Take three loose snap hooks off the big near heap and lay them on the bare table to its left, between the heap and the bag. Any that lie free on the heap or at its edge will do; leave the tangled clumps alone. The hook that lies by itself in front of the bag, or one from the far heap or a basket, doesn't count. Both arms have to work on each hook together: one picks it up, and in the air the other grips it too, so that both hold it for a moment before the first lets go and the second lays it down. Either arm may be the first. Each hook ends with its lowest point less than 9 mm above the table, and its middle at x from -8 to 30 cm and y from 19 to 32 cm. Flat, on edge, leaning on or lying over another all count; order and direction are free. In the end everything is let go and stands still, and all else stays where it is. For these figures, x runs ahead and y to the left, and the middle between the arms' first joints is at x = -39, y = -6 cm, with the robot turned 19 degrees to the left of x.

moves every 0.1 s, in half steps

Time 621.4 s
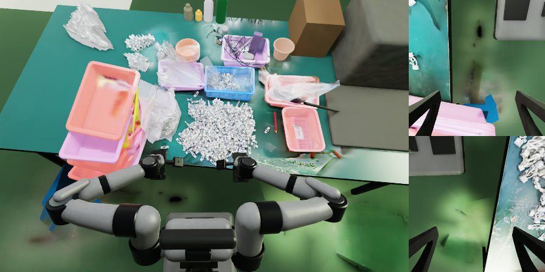C565 R543773333502600499502501600089e597685282 L452770336500600503501503400089e397684281

R493502514500490500460 L505510510499514502472
R486504527500478500460 L509514527499530502471
R473504539502466501460 L521508537499540502482
R465506538499458502470 L532492548501544503500
R461508543499456502486e478500537 L542480549501546503500
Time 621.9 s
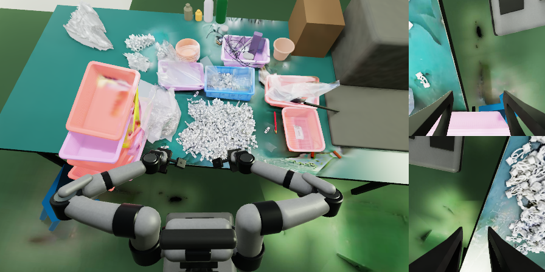C565 R538774341501600499477501597027e594686286 L456773341499600499474499403059e399685285

R460508545500456500500e476502538 L542474547499544502500e525488537
R459506549502456501500 L540466553501544503500e526486535
R455506548502454501500 L540460555501544503500
R457508548502456501500 L538464552502544501500
R456508546499456502500 L531464556501544503500
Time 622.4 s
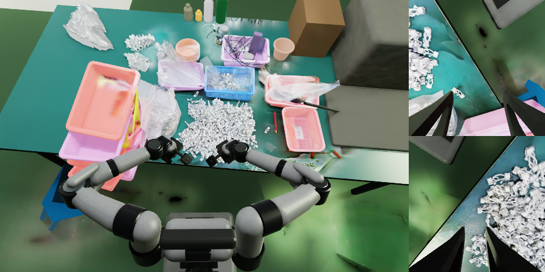C565 R528776352501600500441501581025e588689295 L465767351498600496440496420059e404685293

R456510546499456502500 L523466559501542503500
R456510546499456502500 L522468563501542503500
R453514541499456502500 L515474565501544503500
R453514542499456502500 L508478565501544503500
R456514539499456502500 L503484561501544503500
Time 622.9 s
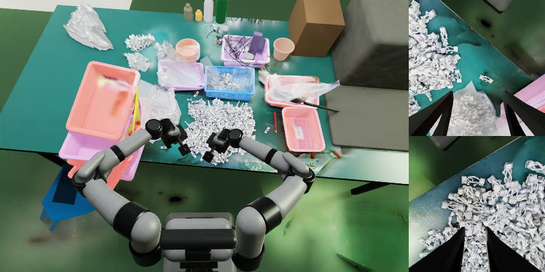C565 R518778364501600501415500553025e580695305 L467761366495600497415494447059e410687302

R457514536499456502500 L499490555499542504500e541502540
R464516528499464502500 L499496544497538503500e542498537
R471516521499472502500 L498492540499534502500
R481512510499484502500 L505486527504520501500
R490504503 L503488516504506501500
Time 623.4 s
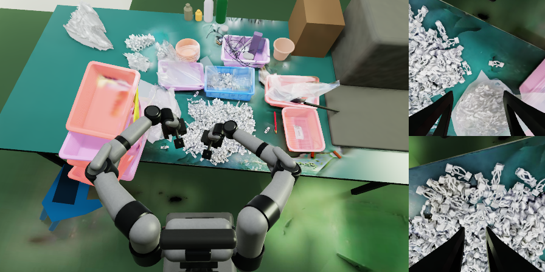C565 R512781369501600501405501531025e573700311 L466761374494600496405493469059e418689309

L499496504
L501494504
L501494504
L499494504
L501494504
L501496504
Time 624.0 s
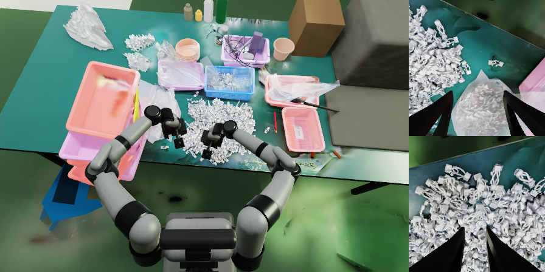C565 R512781369500600501405500530025e573700311 L466761374493600496405492470059e418689309

hold
hold
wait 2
Le511472500
Le526446503
L504494501e537434503
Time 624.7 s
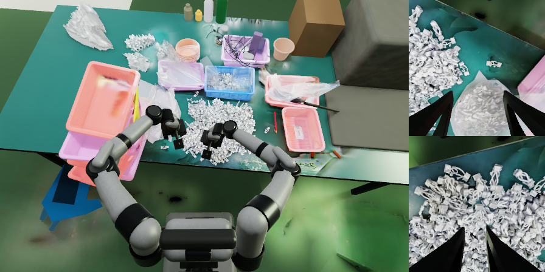C565 R512781369500600501405500530025e573700311 L466762374491600496405491471059e421684309

L506488506e544434503
L502490507e551434501
L495496507
L491492507
L492494505
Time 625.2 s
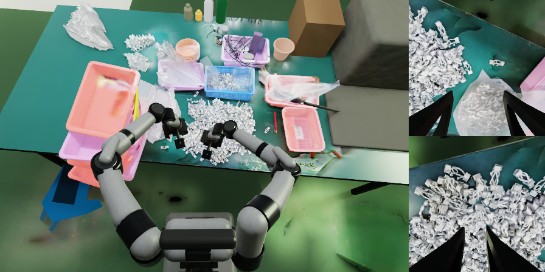C565 R512781369500600501405500530025e573700311 L467761374492600497405492471059e426676310

L491500501
L494502500
hold
hold
hold
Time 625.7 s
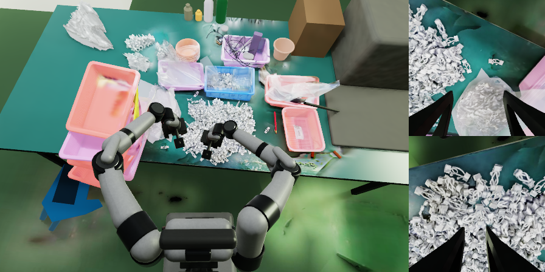C565 R512781369500600501405500530025e573700311 L466761374492600497405492470059e428674310

hold
hold
hold
hold
R461500496500506500500 L490498503499500502471
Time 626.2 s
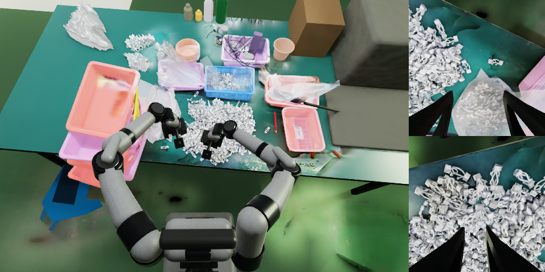C565 R512781370500600501405500531025e572701311 L466761374492600497405492470054e428674310

R422498493500510500500 L483496505498500506471
R391506488498512499500 L478492507497500508482
R384518479497510501500 L478492507497500508500
R430540483498506499500 L482490508499500508500
R480554491 L480490508499500508500
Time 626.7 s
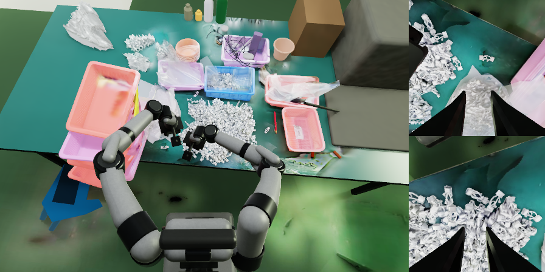C565 R491785368499600501408499538025e562707316 L461760376487599495405486471029e429674310

R508552496 L483492506499500508500
R503544497 L483492506499500508500
R495522496 L490494503
R491508495 L497496503
R495500496 L499496502
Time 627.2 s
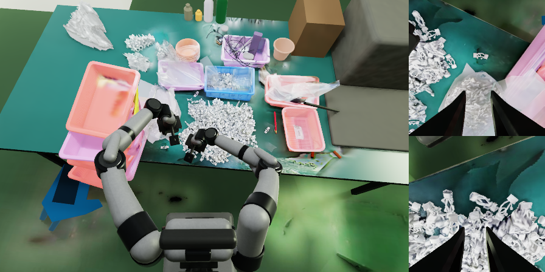C565 R493792368501600501408500540025e561710316 L459759376484598494406483471030e430674310

R495500496
R495500496
R495500496
R497500497
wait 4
R499512497
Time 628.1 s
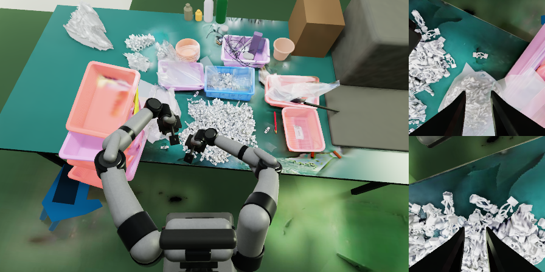C565 R493792368501600501408500540025e561710316 L459758376483598494406482471030e430674310

R500524494
R499530491
R503532492
R503522499
R501516498
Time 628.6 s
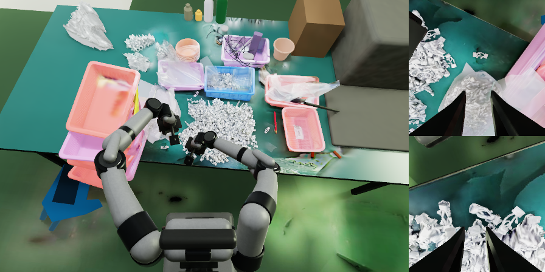C565 R493798367501600501408500539025e560713315 L459758376483598494406482471030e430674310

R500510500500500500475
R500506500498500499475
R503504499498500499488
R503502499498500499490
R503502499497500501490
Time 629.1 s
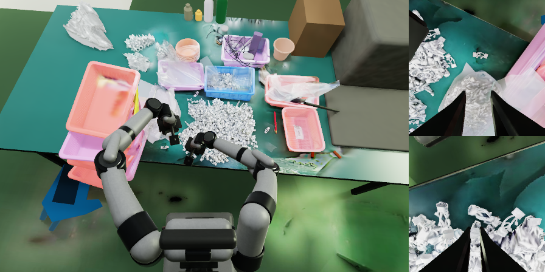C565 R493798367501600501408500539011e559713315 L459758376483598494406482471030e430674310

R503502499497500501490
R503490499
R503476499
R507454498502500511490 L530500498498504495500
R516440502506500524490 L558498498497506490500
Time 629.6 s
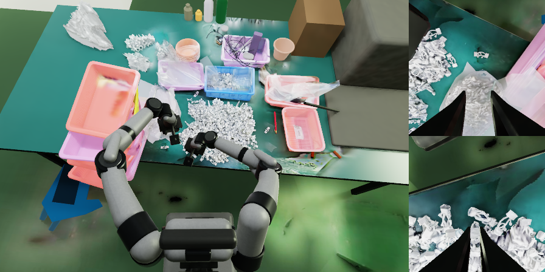C565 R492794365495600500407495537011e563711314 L461757377484599495406483472030e430674311

R535440509507500539490 L587498493495514479500
R545448506508498548490 L591500490492518474500
R551452501509498552490 L591506489491518471500
R551458495506498553490 L594510487489518471500
R550460492506498553490 L601510486489520471500
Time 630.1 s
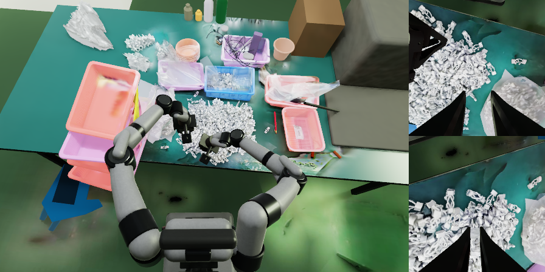C565 R500781366452588507418453532011e580707304 L483756376503600491401502487030e436679315

R550460492507498551490 L601510486491520471500
R548458492507496551490 L599514485491520471500
R549460494509496552490 L597518486491520473500
R549464499509498552490 L588524485491518473500
R544470495507496551490 L583526481491520471500
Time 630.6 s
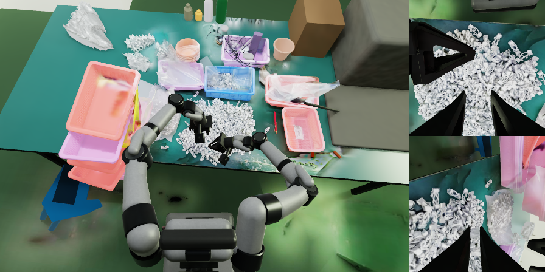C565 R509770364417555509448418524011e588710297 L505757375524596484403525502030e446688321

R530474494505496544490 L562530482491516478500
R518476496503498537490 L544534484494512483500
R506484496503498522490 L524526487495506490500
R500492500502498507490 L512514490495502496500
R497494501 L502506494
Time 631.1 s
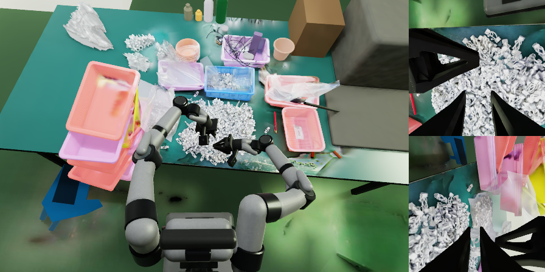C565 R513767363407536508466408522011e589716295 L512762373532592479406534507030e452694323

R501494504 L504502495
R501496504 L502502494
R501494504 L501502496
R499496502
hold
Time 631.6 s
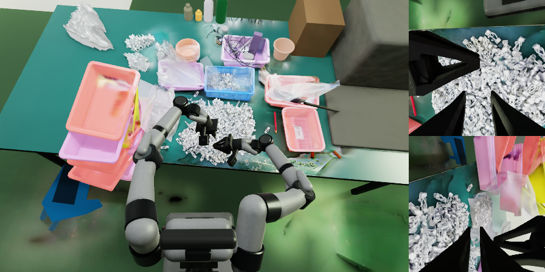C565 R513767363407536508466408522011e588716295 L513762373532592478406534508030e452695323

hold
hold
L508518495
L515534493
L513542492
L517532494
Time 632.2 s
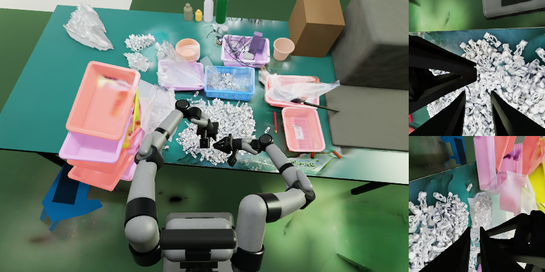C565 R513766363407536508466408521011e588716295 L514768371531592477406534508030e453698323

L511514498503500499471
L506504500503500499471
L503500503502498501484
L503500503502498501494
L501502503502498501494
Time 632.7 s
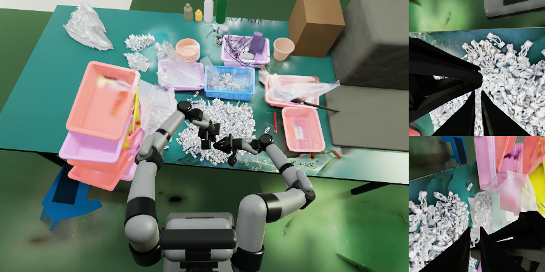C565 R513766363407536508466408521010e588716295 L516769370532592478406534508007e453699323

L501500503502500501495
hold
hold
hold
hold
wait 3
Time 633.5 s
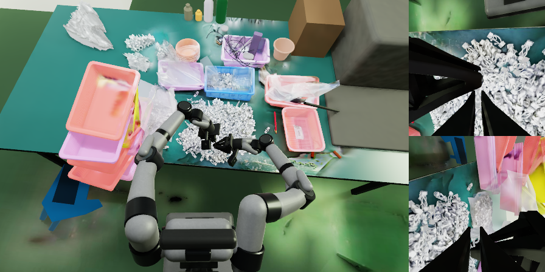C565 R514766363407536508466408521010e588716295 L516769370532592478407535508007e453699323

hold
R500500500500500500518
R500500500500500500518
R500500500500500500516
hold
hold
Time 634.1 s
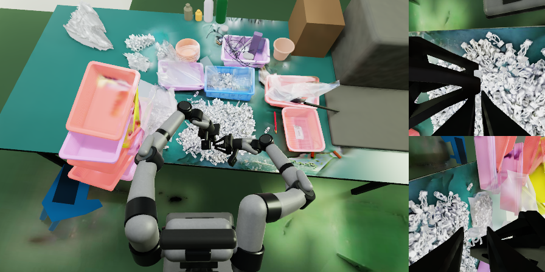C565 R514766363407536508466408521027e589715295 L515769371531592478406534509007e452699323

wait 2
R504504499498504489500 L482502504501498504494
R508510501494506476500 L463506508501494509494
R504518508491510461500 L440514512504492518494
R497526514491514450500 L424516515506490524494
R481524510490512445500 L416516514506490525494
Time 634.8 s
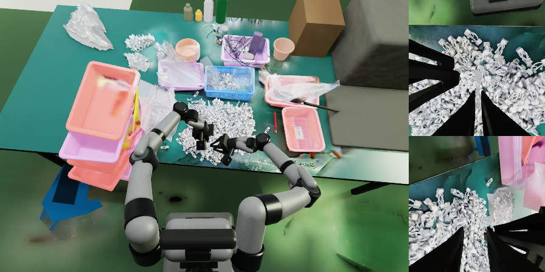C565 R511771363422561509443423530027e589707296 L504773372521596482403522504007e448697322

R479524510488512445500 L410518512506490525494
R481524512489514447500 L409522510506488525494
R473522509489514449500 L411524506506490525494
R468524505489512449500 L411524506506490525494
R468522505487510448500 L411526506508490526494
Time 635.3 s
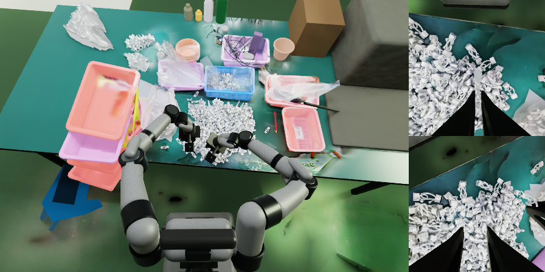C565 R507778365461592508419461545027e584701302 L483779373501599487400501495007e440694319

R468522505487510448500 L408530503507490528494
R468522505489512449500 L408530503505490527494
R476528506489512454500 L408532501505490527494
R479528505491510461500 L411534498508490526494
R489538507496506477500 L420536492508492526494
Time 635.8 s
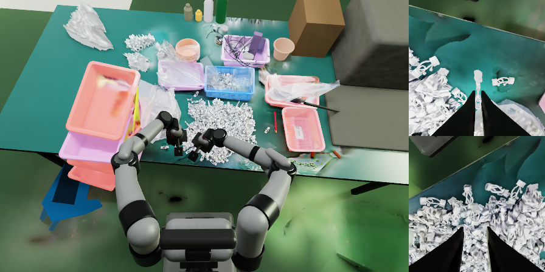C565 R500784366498600501416498554027e570703312 L462788373480598490403479486007e434694317

R497550503499502491500 L426534492506492525494
R506552502 L445532488504492523494
R508552496 L456532486504494518494
R501528498 L477522487500498511494
R498512499 L488510493
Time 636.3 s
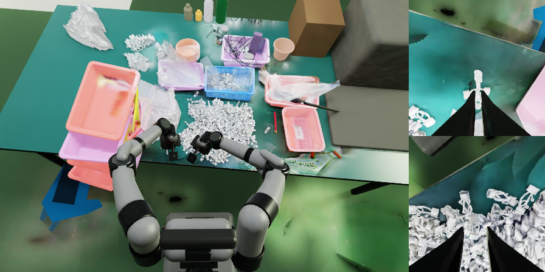C565 R500793366500600500416500555027e566708313 L452794371467594492408466480007e432695315

R502506501 L496502501
R504504501
R504504501
R504504501
R504504501
R502504501
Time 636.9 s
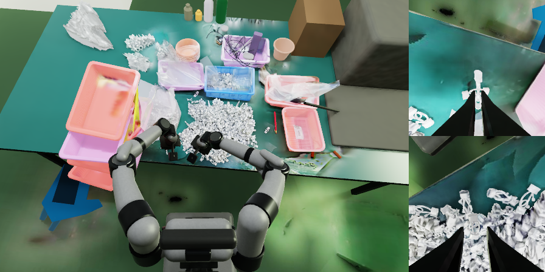C565 R500793366501600500416500555027e566708313 L451794371466594492408465481007e432695315

hold
hold
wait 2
R501512496 L500510500
R503526492500498500500 L500520500
R505532491 L501526498
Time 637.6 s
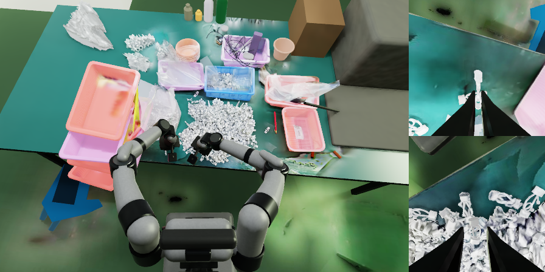C565 R501796366501600501416500554027e566709313 L450796370464593492409463481007e432696316

R503530492 L506524500
R499520497 L508516503
R498514499 L505510504
R499510497499498502473 L505504504501500496515
R501510496499500502473 L505502504501500496515
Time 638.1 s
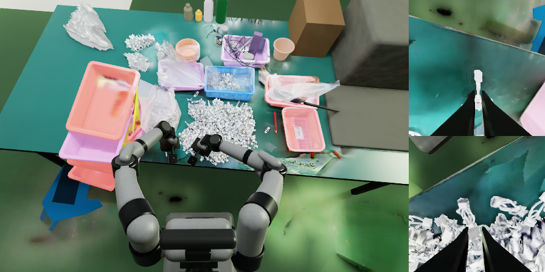C565 R500799366500600501415499553013e565711313 L450800370465593492409464481013e433699316

R504508495498500499485 L506500502501500498514
R504506495498500499490 L504500501
R504506495498502499490 L504500501
R504506495498502499490 L504500501
R506506496 L504498501
R504492495 L506484502
R504478495 L509468503
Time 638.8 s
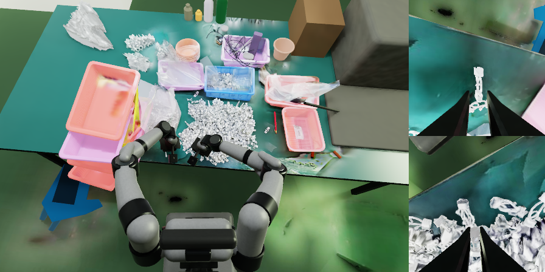C565 R500799366500600501415499553011e565711313 L450800370465593492409464481021e433699316

R503458497502498511490 L529444508499502491510
R510444502506496524490 L546424519498504487510
R523438508512494538490 L565418519496508477506
R530438511513492547490 L582420515494514470500
R534444506513492552490 L595426507493516468500
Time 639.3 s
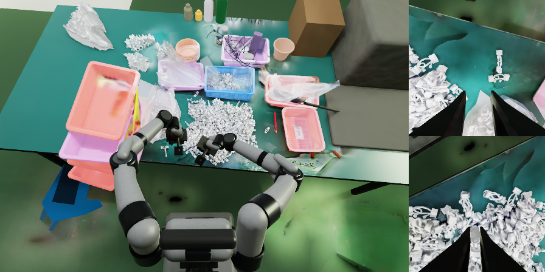C565 R502787365471595506416471545011e578705306 L466783373483598490402481488029e434692317

R533448502512492553490 L600428505495514466500
R531452496511490553490 L606432502495514466500
R532448499511490551490 L606434500493514466500
R533448502513492552490 L611440498491514465500
R539452504513492552490 L612444496493514466500
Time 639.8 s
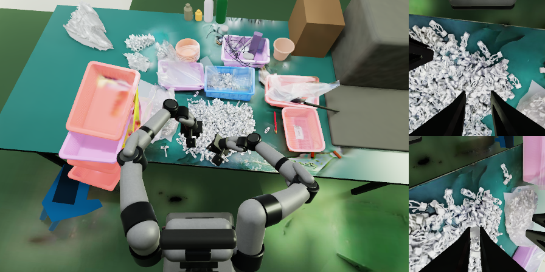C565 R508775363429570510436430532011e588705298 L492766375511598486401511499029e442691320

R536458500511492551490 L610456491493516466500
R530460500511490551490 L605468487491516465500
R520464499511492545490 L580492484491512471500
R510472502510494538490 L559512483494510481500
R494480500504494523490 L529514489497506490500
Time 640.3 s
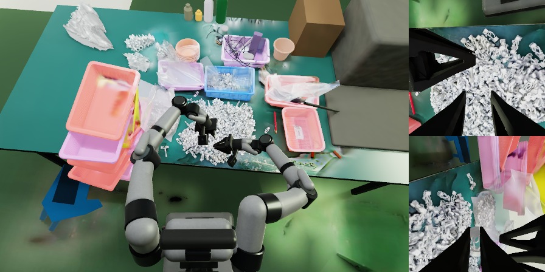C565 R514767363408538508465409522011e589713295 L512762373532593479406534508029e451695322

R494488504501498509490 L511506493
R499490504
R500490506
R500490506
R500488506
R501492504
R499494504
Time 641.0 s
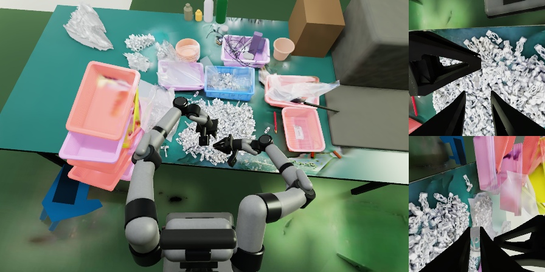C565 R513767363407536508467408522011e588715295 L513762372533592478407535508029e451696323

R499494502
R499496502
hold
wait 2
L507518498
L513534498
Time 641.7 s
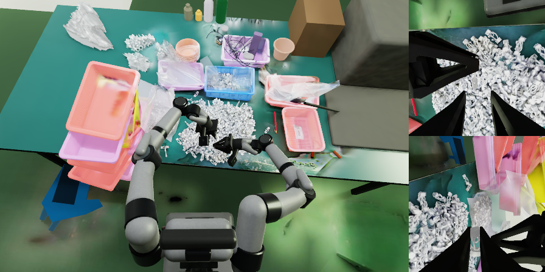C565 R513766363407535508467408522011e588714296 L513763373532592479407535508029e451697323

L515540495
L516534491
L508520496499498502471
L504506499500498500471
L501502503500498500484
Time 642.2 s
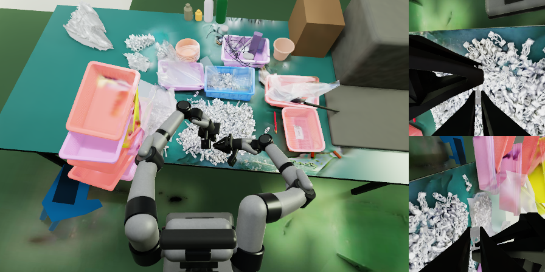C565 R513766363407536508467408522011e588714296 L516768371533592478407536509007e453700323

L499502502499498502495
L499504502499498502495
L499502502501498503495
hold
hold
hold
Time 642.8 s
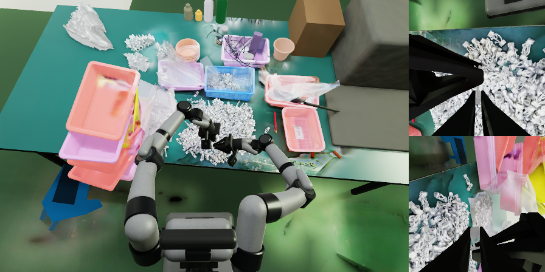C565 R513767363407536508466408522010e588714296 L516769371532592478407535508007e453700323

hold
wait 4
R498500499502500501518
R498500499502500501518
R498498499500500500516
R502504501
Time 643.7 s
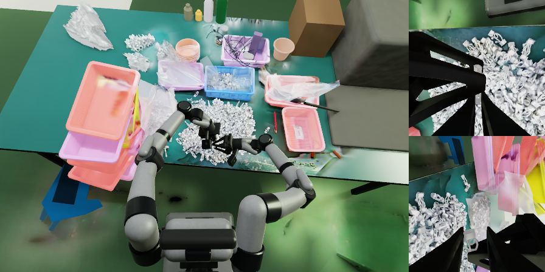C565 R513765363407535508468408521027e588714296 L516769371532592479406535507007e452700323

R502506501
R502504501
R502504501
R511504500498500487500 L483502505501500504495
R520502503499498474500 L466506511503498510495
R519508511500498460500 L446512514505496515494
R510514519499500451500 L431518520505492521494
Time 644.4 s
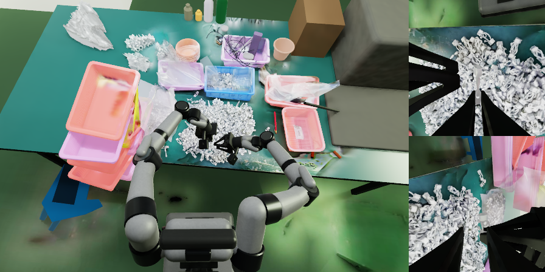C565 R516768364414550507452415522027e589709296 L511770372528594479405530507007e451700322

R495520515498498448500 L425522524506490524494
R490522516498496448500 L425522526509490522494
R481518517498496448500 L418528526508492524494
R476518515498496448500 L417528523506492524494
R478518513498496448500 L422528521507492522494
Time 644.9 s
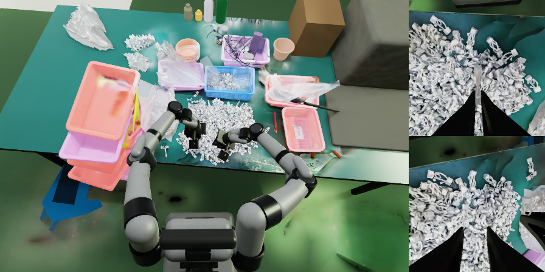C565 R516776368452588504415453525027e583700303 L492777377510599486401510502007e446698322

R476518513498496448500 L422532521508490524494
R477520511498496448500 L417536519508490524494
R479522511498496448500 L428534516507492522494
R481520510497498456500 L429536515507492522494
R479520510497498461500 L428542510507490522494
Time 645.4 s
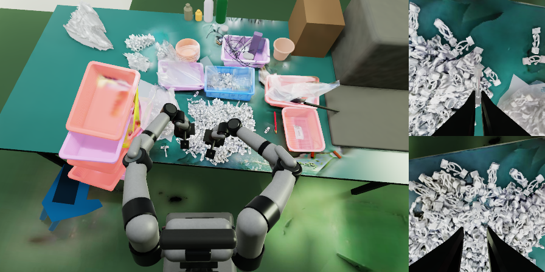C565 R512781371494600501403494524027e572698311 L474784382491599494401491495007e443699321

R488536504497498478500 L430548504504490523494
R491548501500498494500 L435546504505492521494
R497550497 L453540500506494517494
R502548494 L463538495505494515494
R497528497 L480522497502496507494
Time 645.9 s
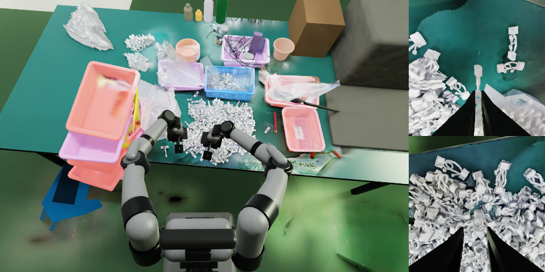C565 R512790372501600501403501524027e567702314 L462794381476597496404476489007e440702320

R492510499 L491508501
R497504501
L497500503
L495500502
L495500502
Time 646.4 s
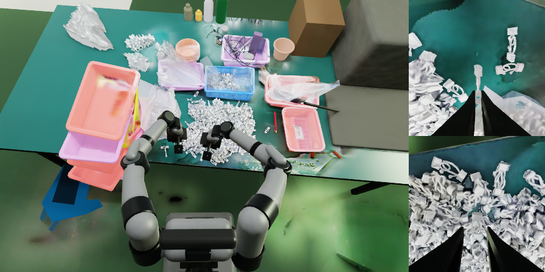C565 R511791372501600501403500524027e567703314 L462794381476597497404476489007e440702319

hold
hold
hold
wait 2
R498512495500498500500 L500510500
R495526490 L501520498
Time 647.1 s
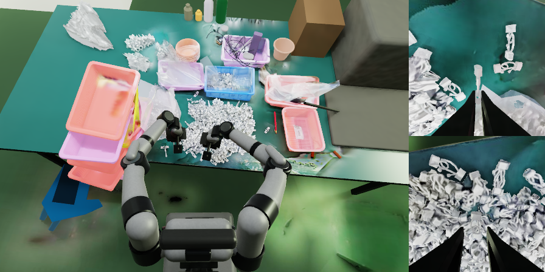C565 R511792372500600502403500523027e566704314 L460795382475597497404475488007e440703319

R496534488498496499500 L501526496
R497532490 L510526497
R499522497 L509518499
R497514497 L505512498
R499510497500500500472 L505506498500500500515
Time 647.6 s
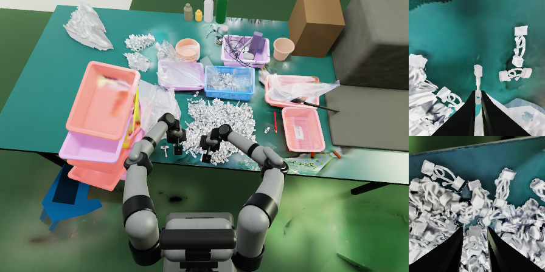C565 R510797371501600501402501521022e565706314 L460800382475597497404475487007e442705320

R501510498499502502472 L503502499500500500515
R501510496497502501485 L503502499500502500514
R504510495 L503500497
R504508495498502499493 L505502498
R504508495498502499490
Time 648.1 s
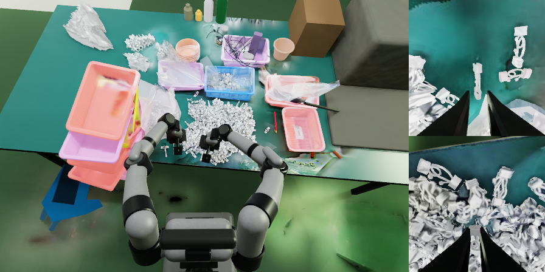C565 R510797371500600501402500521011e565706314 L460800382475597497404475488021e442705320

R504508495498500499490
R505508493498500499490
R504494495 L503484499
R504480495 L504468499
R502462494500502511490 L522444504498502495510
R506450496503502522490 L531424515499502491510
R513444500503504539490 L554418509496508482506
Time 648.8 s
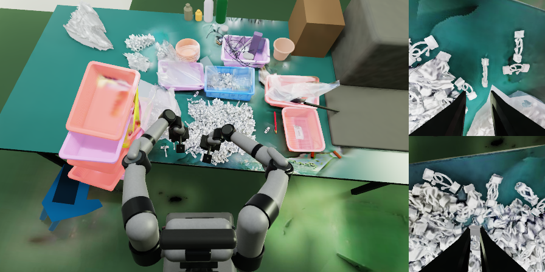C565 R509792369488599501403489521011e570704312 L467791381481598494402481490029e441701320

R516446497503504550490 L570418502494510475500
R515448495504504555490 L576420496493510472500
R516456485502504554490 L582424491493512472500
R514456484502504554490 L587426489495512473500
R514452486502504552490 L595430485494512470500
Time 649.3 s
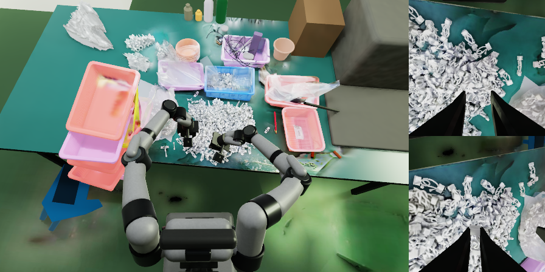C565 R510779367444583504420444522011e582704304 L486774379505599488400505497029e443695321

R516452485502502552490 L595434484493514472500
R517454483502502552490 L594438481493512472500
R514458486502502552490 L590450480493512472500
R511462487504502553490 L584460479493512472500
R508468490502502548490 L568482482494508476500
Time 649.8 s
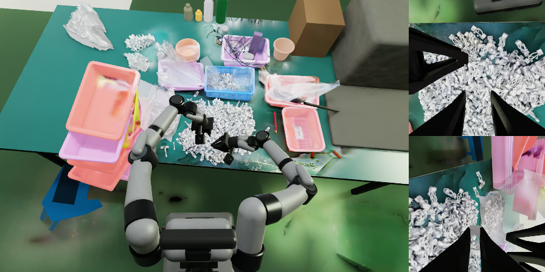C565 R511768364414551507451415521011e588709298 L506761375525595482404527506029e449694322

R509478493501502539490 L552506481494506483500
R507488498501502522490 L526512488495504490500
R502494501500500506490 L506506496
R500494500
R499492502
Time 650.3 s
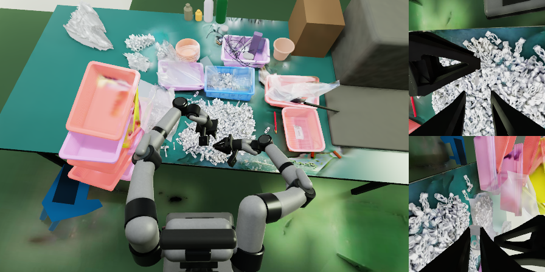C565 R513767363407536508467408522011e588714296 L513762372532592478406535508029e451697323

R499492504
R499492504
R499492504
R501494503
hold
hold
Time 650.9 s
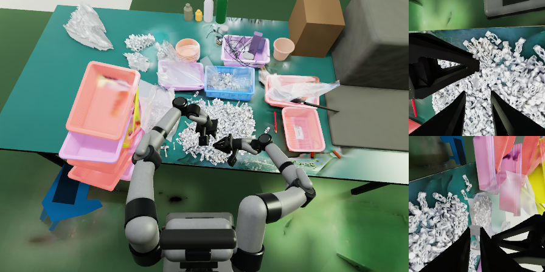C565 R513766363407536508467408521011e588713296 L513762372532592478407535508029e451697323

hold
L507516498
L516532497
L520536492
L519534488
L511518493500498500471
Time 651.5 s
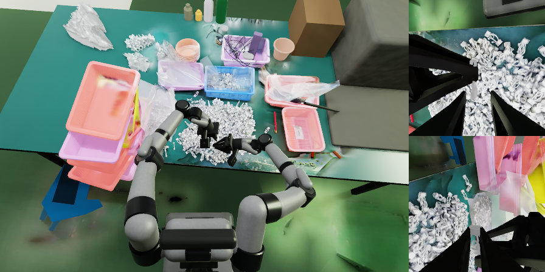C565 R513766363407536508467408521011e588713296 L515768371532592478406534508023e452700323

L507506498500498500471
L504500499500500500484
L503500499500500500495
L502500501500498500495
L500500500500500500495
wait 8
R500500500500500500518
R500500500500500500518
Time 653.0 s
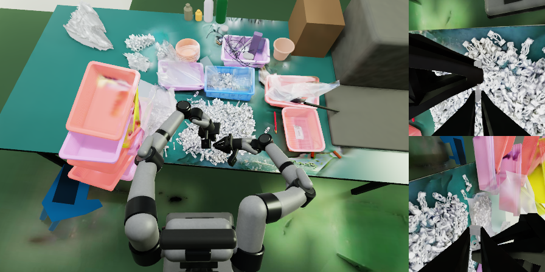C565 R513766363407536508467408521018e588713296 L516768371532592478407535508007e452701323

R500500500500500500516
hold
hold
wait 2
R514496497500500494500 L472506507502498511495
R530490494500498489500 L445512512505494521494
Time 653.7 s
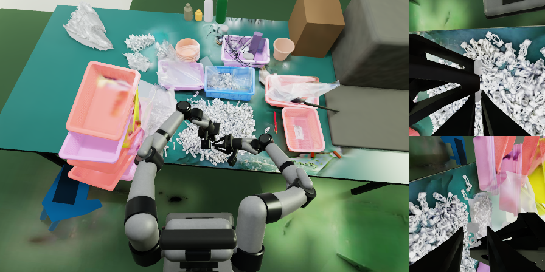C565 R514765363407537507465409521027e589712296 L513770371529593478405531508007e451700322

R545488489499496480500 L410522514509492535494
R549488482497496473500 L392522516510488542494
R548488473496494471500 L381532510511488546494
R550486474496494471500 L376538506511488546494
R548490473496496471500 L372544502511490546494
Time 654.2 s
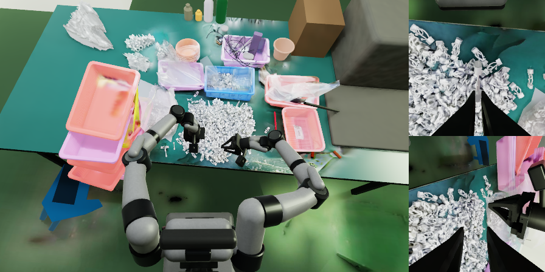C565 R525763358418557503445420523027e593700293 L487780372495599486400495501007e442696320

R540492472496494471500 L370548500513490547494
R532492477496496475500 L383548494513490547494
R526492482499496480500 L393548489513490547494
R515496488500498489500 L419544488509492539494
R508500495 L437540486507492532494
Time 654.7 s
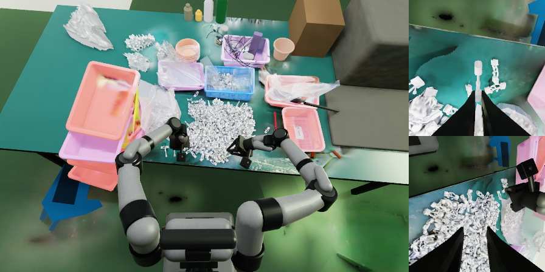C565 R531761354428569499432430522027e594691290 L461792369459591493409459491007e437696318

R501502496 L469532491505496517494
R501504496 L490532492502500507494
R501504496 L498526499
R501502496 L497522501
R501502496 L501518503
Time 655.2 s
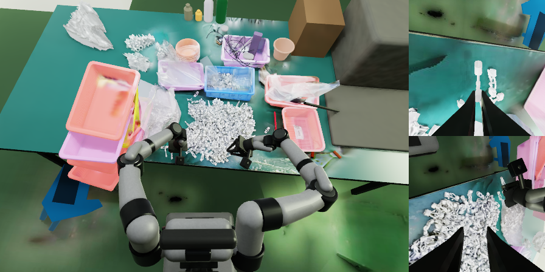C565 R531762354428570499432430522027e594691290 L458798368454589493412454489007e437699317

L501514503
L501508503500500500515
L501504503500500500515
L501500503502500501514
hold
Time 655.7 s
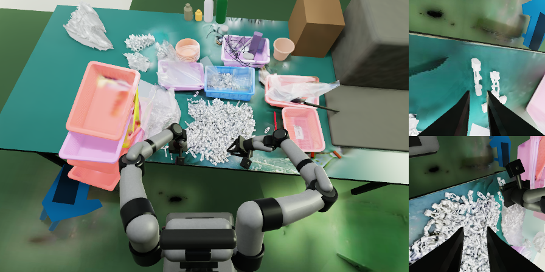C565 R531762353428570499432430522027e594691290 L458799368454588493412453489020e438700318

hold
hold
hold
L503484503
L508470503
L511454500
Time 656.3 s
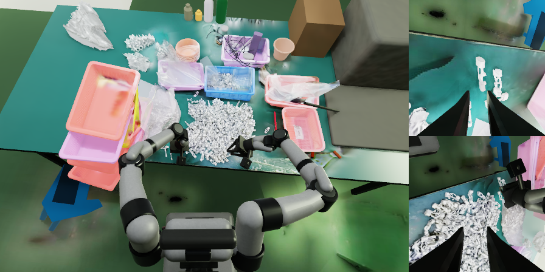C565 R531762353428570499432430522027e594691290 L460797368455589494412454490021e438699318

L506444500
L508444496e501452498
L515448495e505452498
L518454498
L522462497
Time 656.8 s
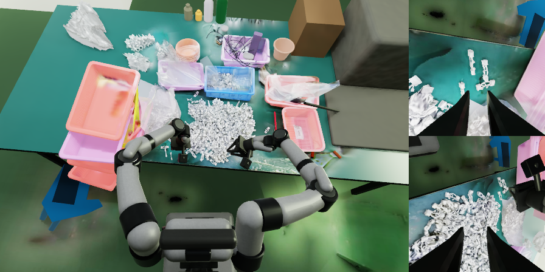C565 R531762353428570499432430522027e594691290 L463785367454589494412454489021e437690317

L510480495
L503492497
hold
hold
hold
hold
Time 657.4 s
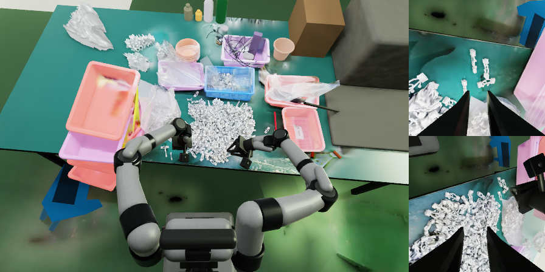C565 R531762353428570499432430522027e594691290 L464784367454589494412454489021e437689317

hold
hold
hold
hold
hold
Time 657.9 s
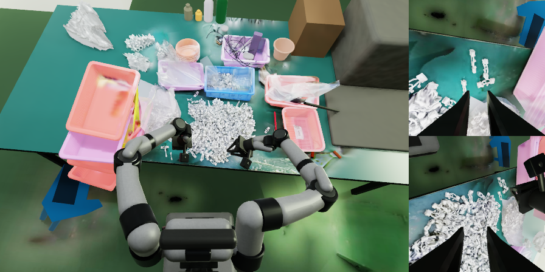C565 R531762353428570499432430522027e594691290 L464783367454589494412454489021e437689317

hold
hold
hold
hold
hold
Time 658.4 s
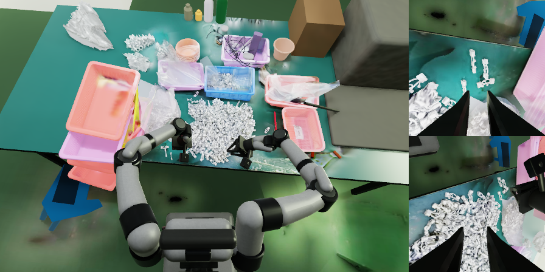C565 R531762353428570499432430522027e594691290 L464783367454589494412454489021e437689317

hold
hold
hold
hold
hold
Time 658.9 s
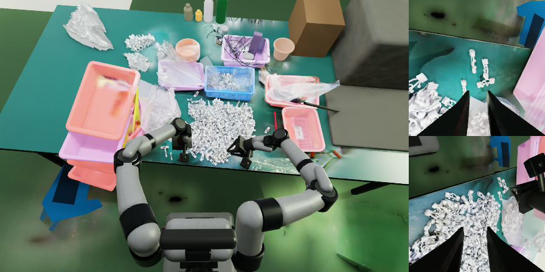C565 R531762353428570499432430522027e594691290 L464783367454589494412454489021e437689317

done
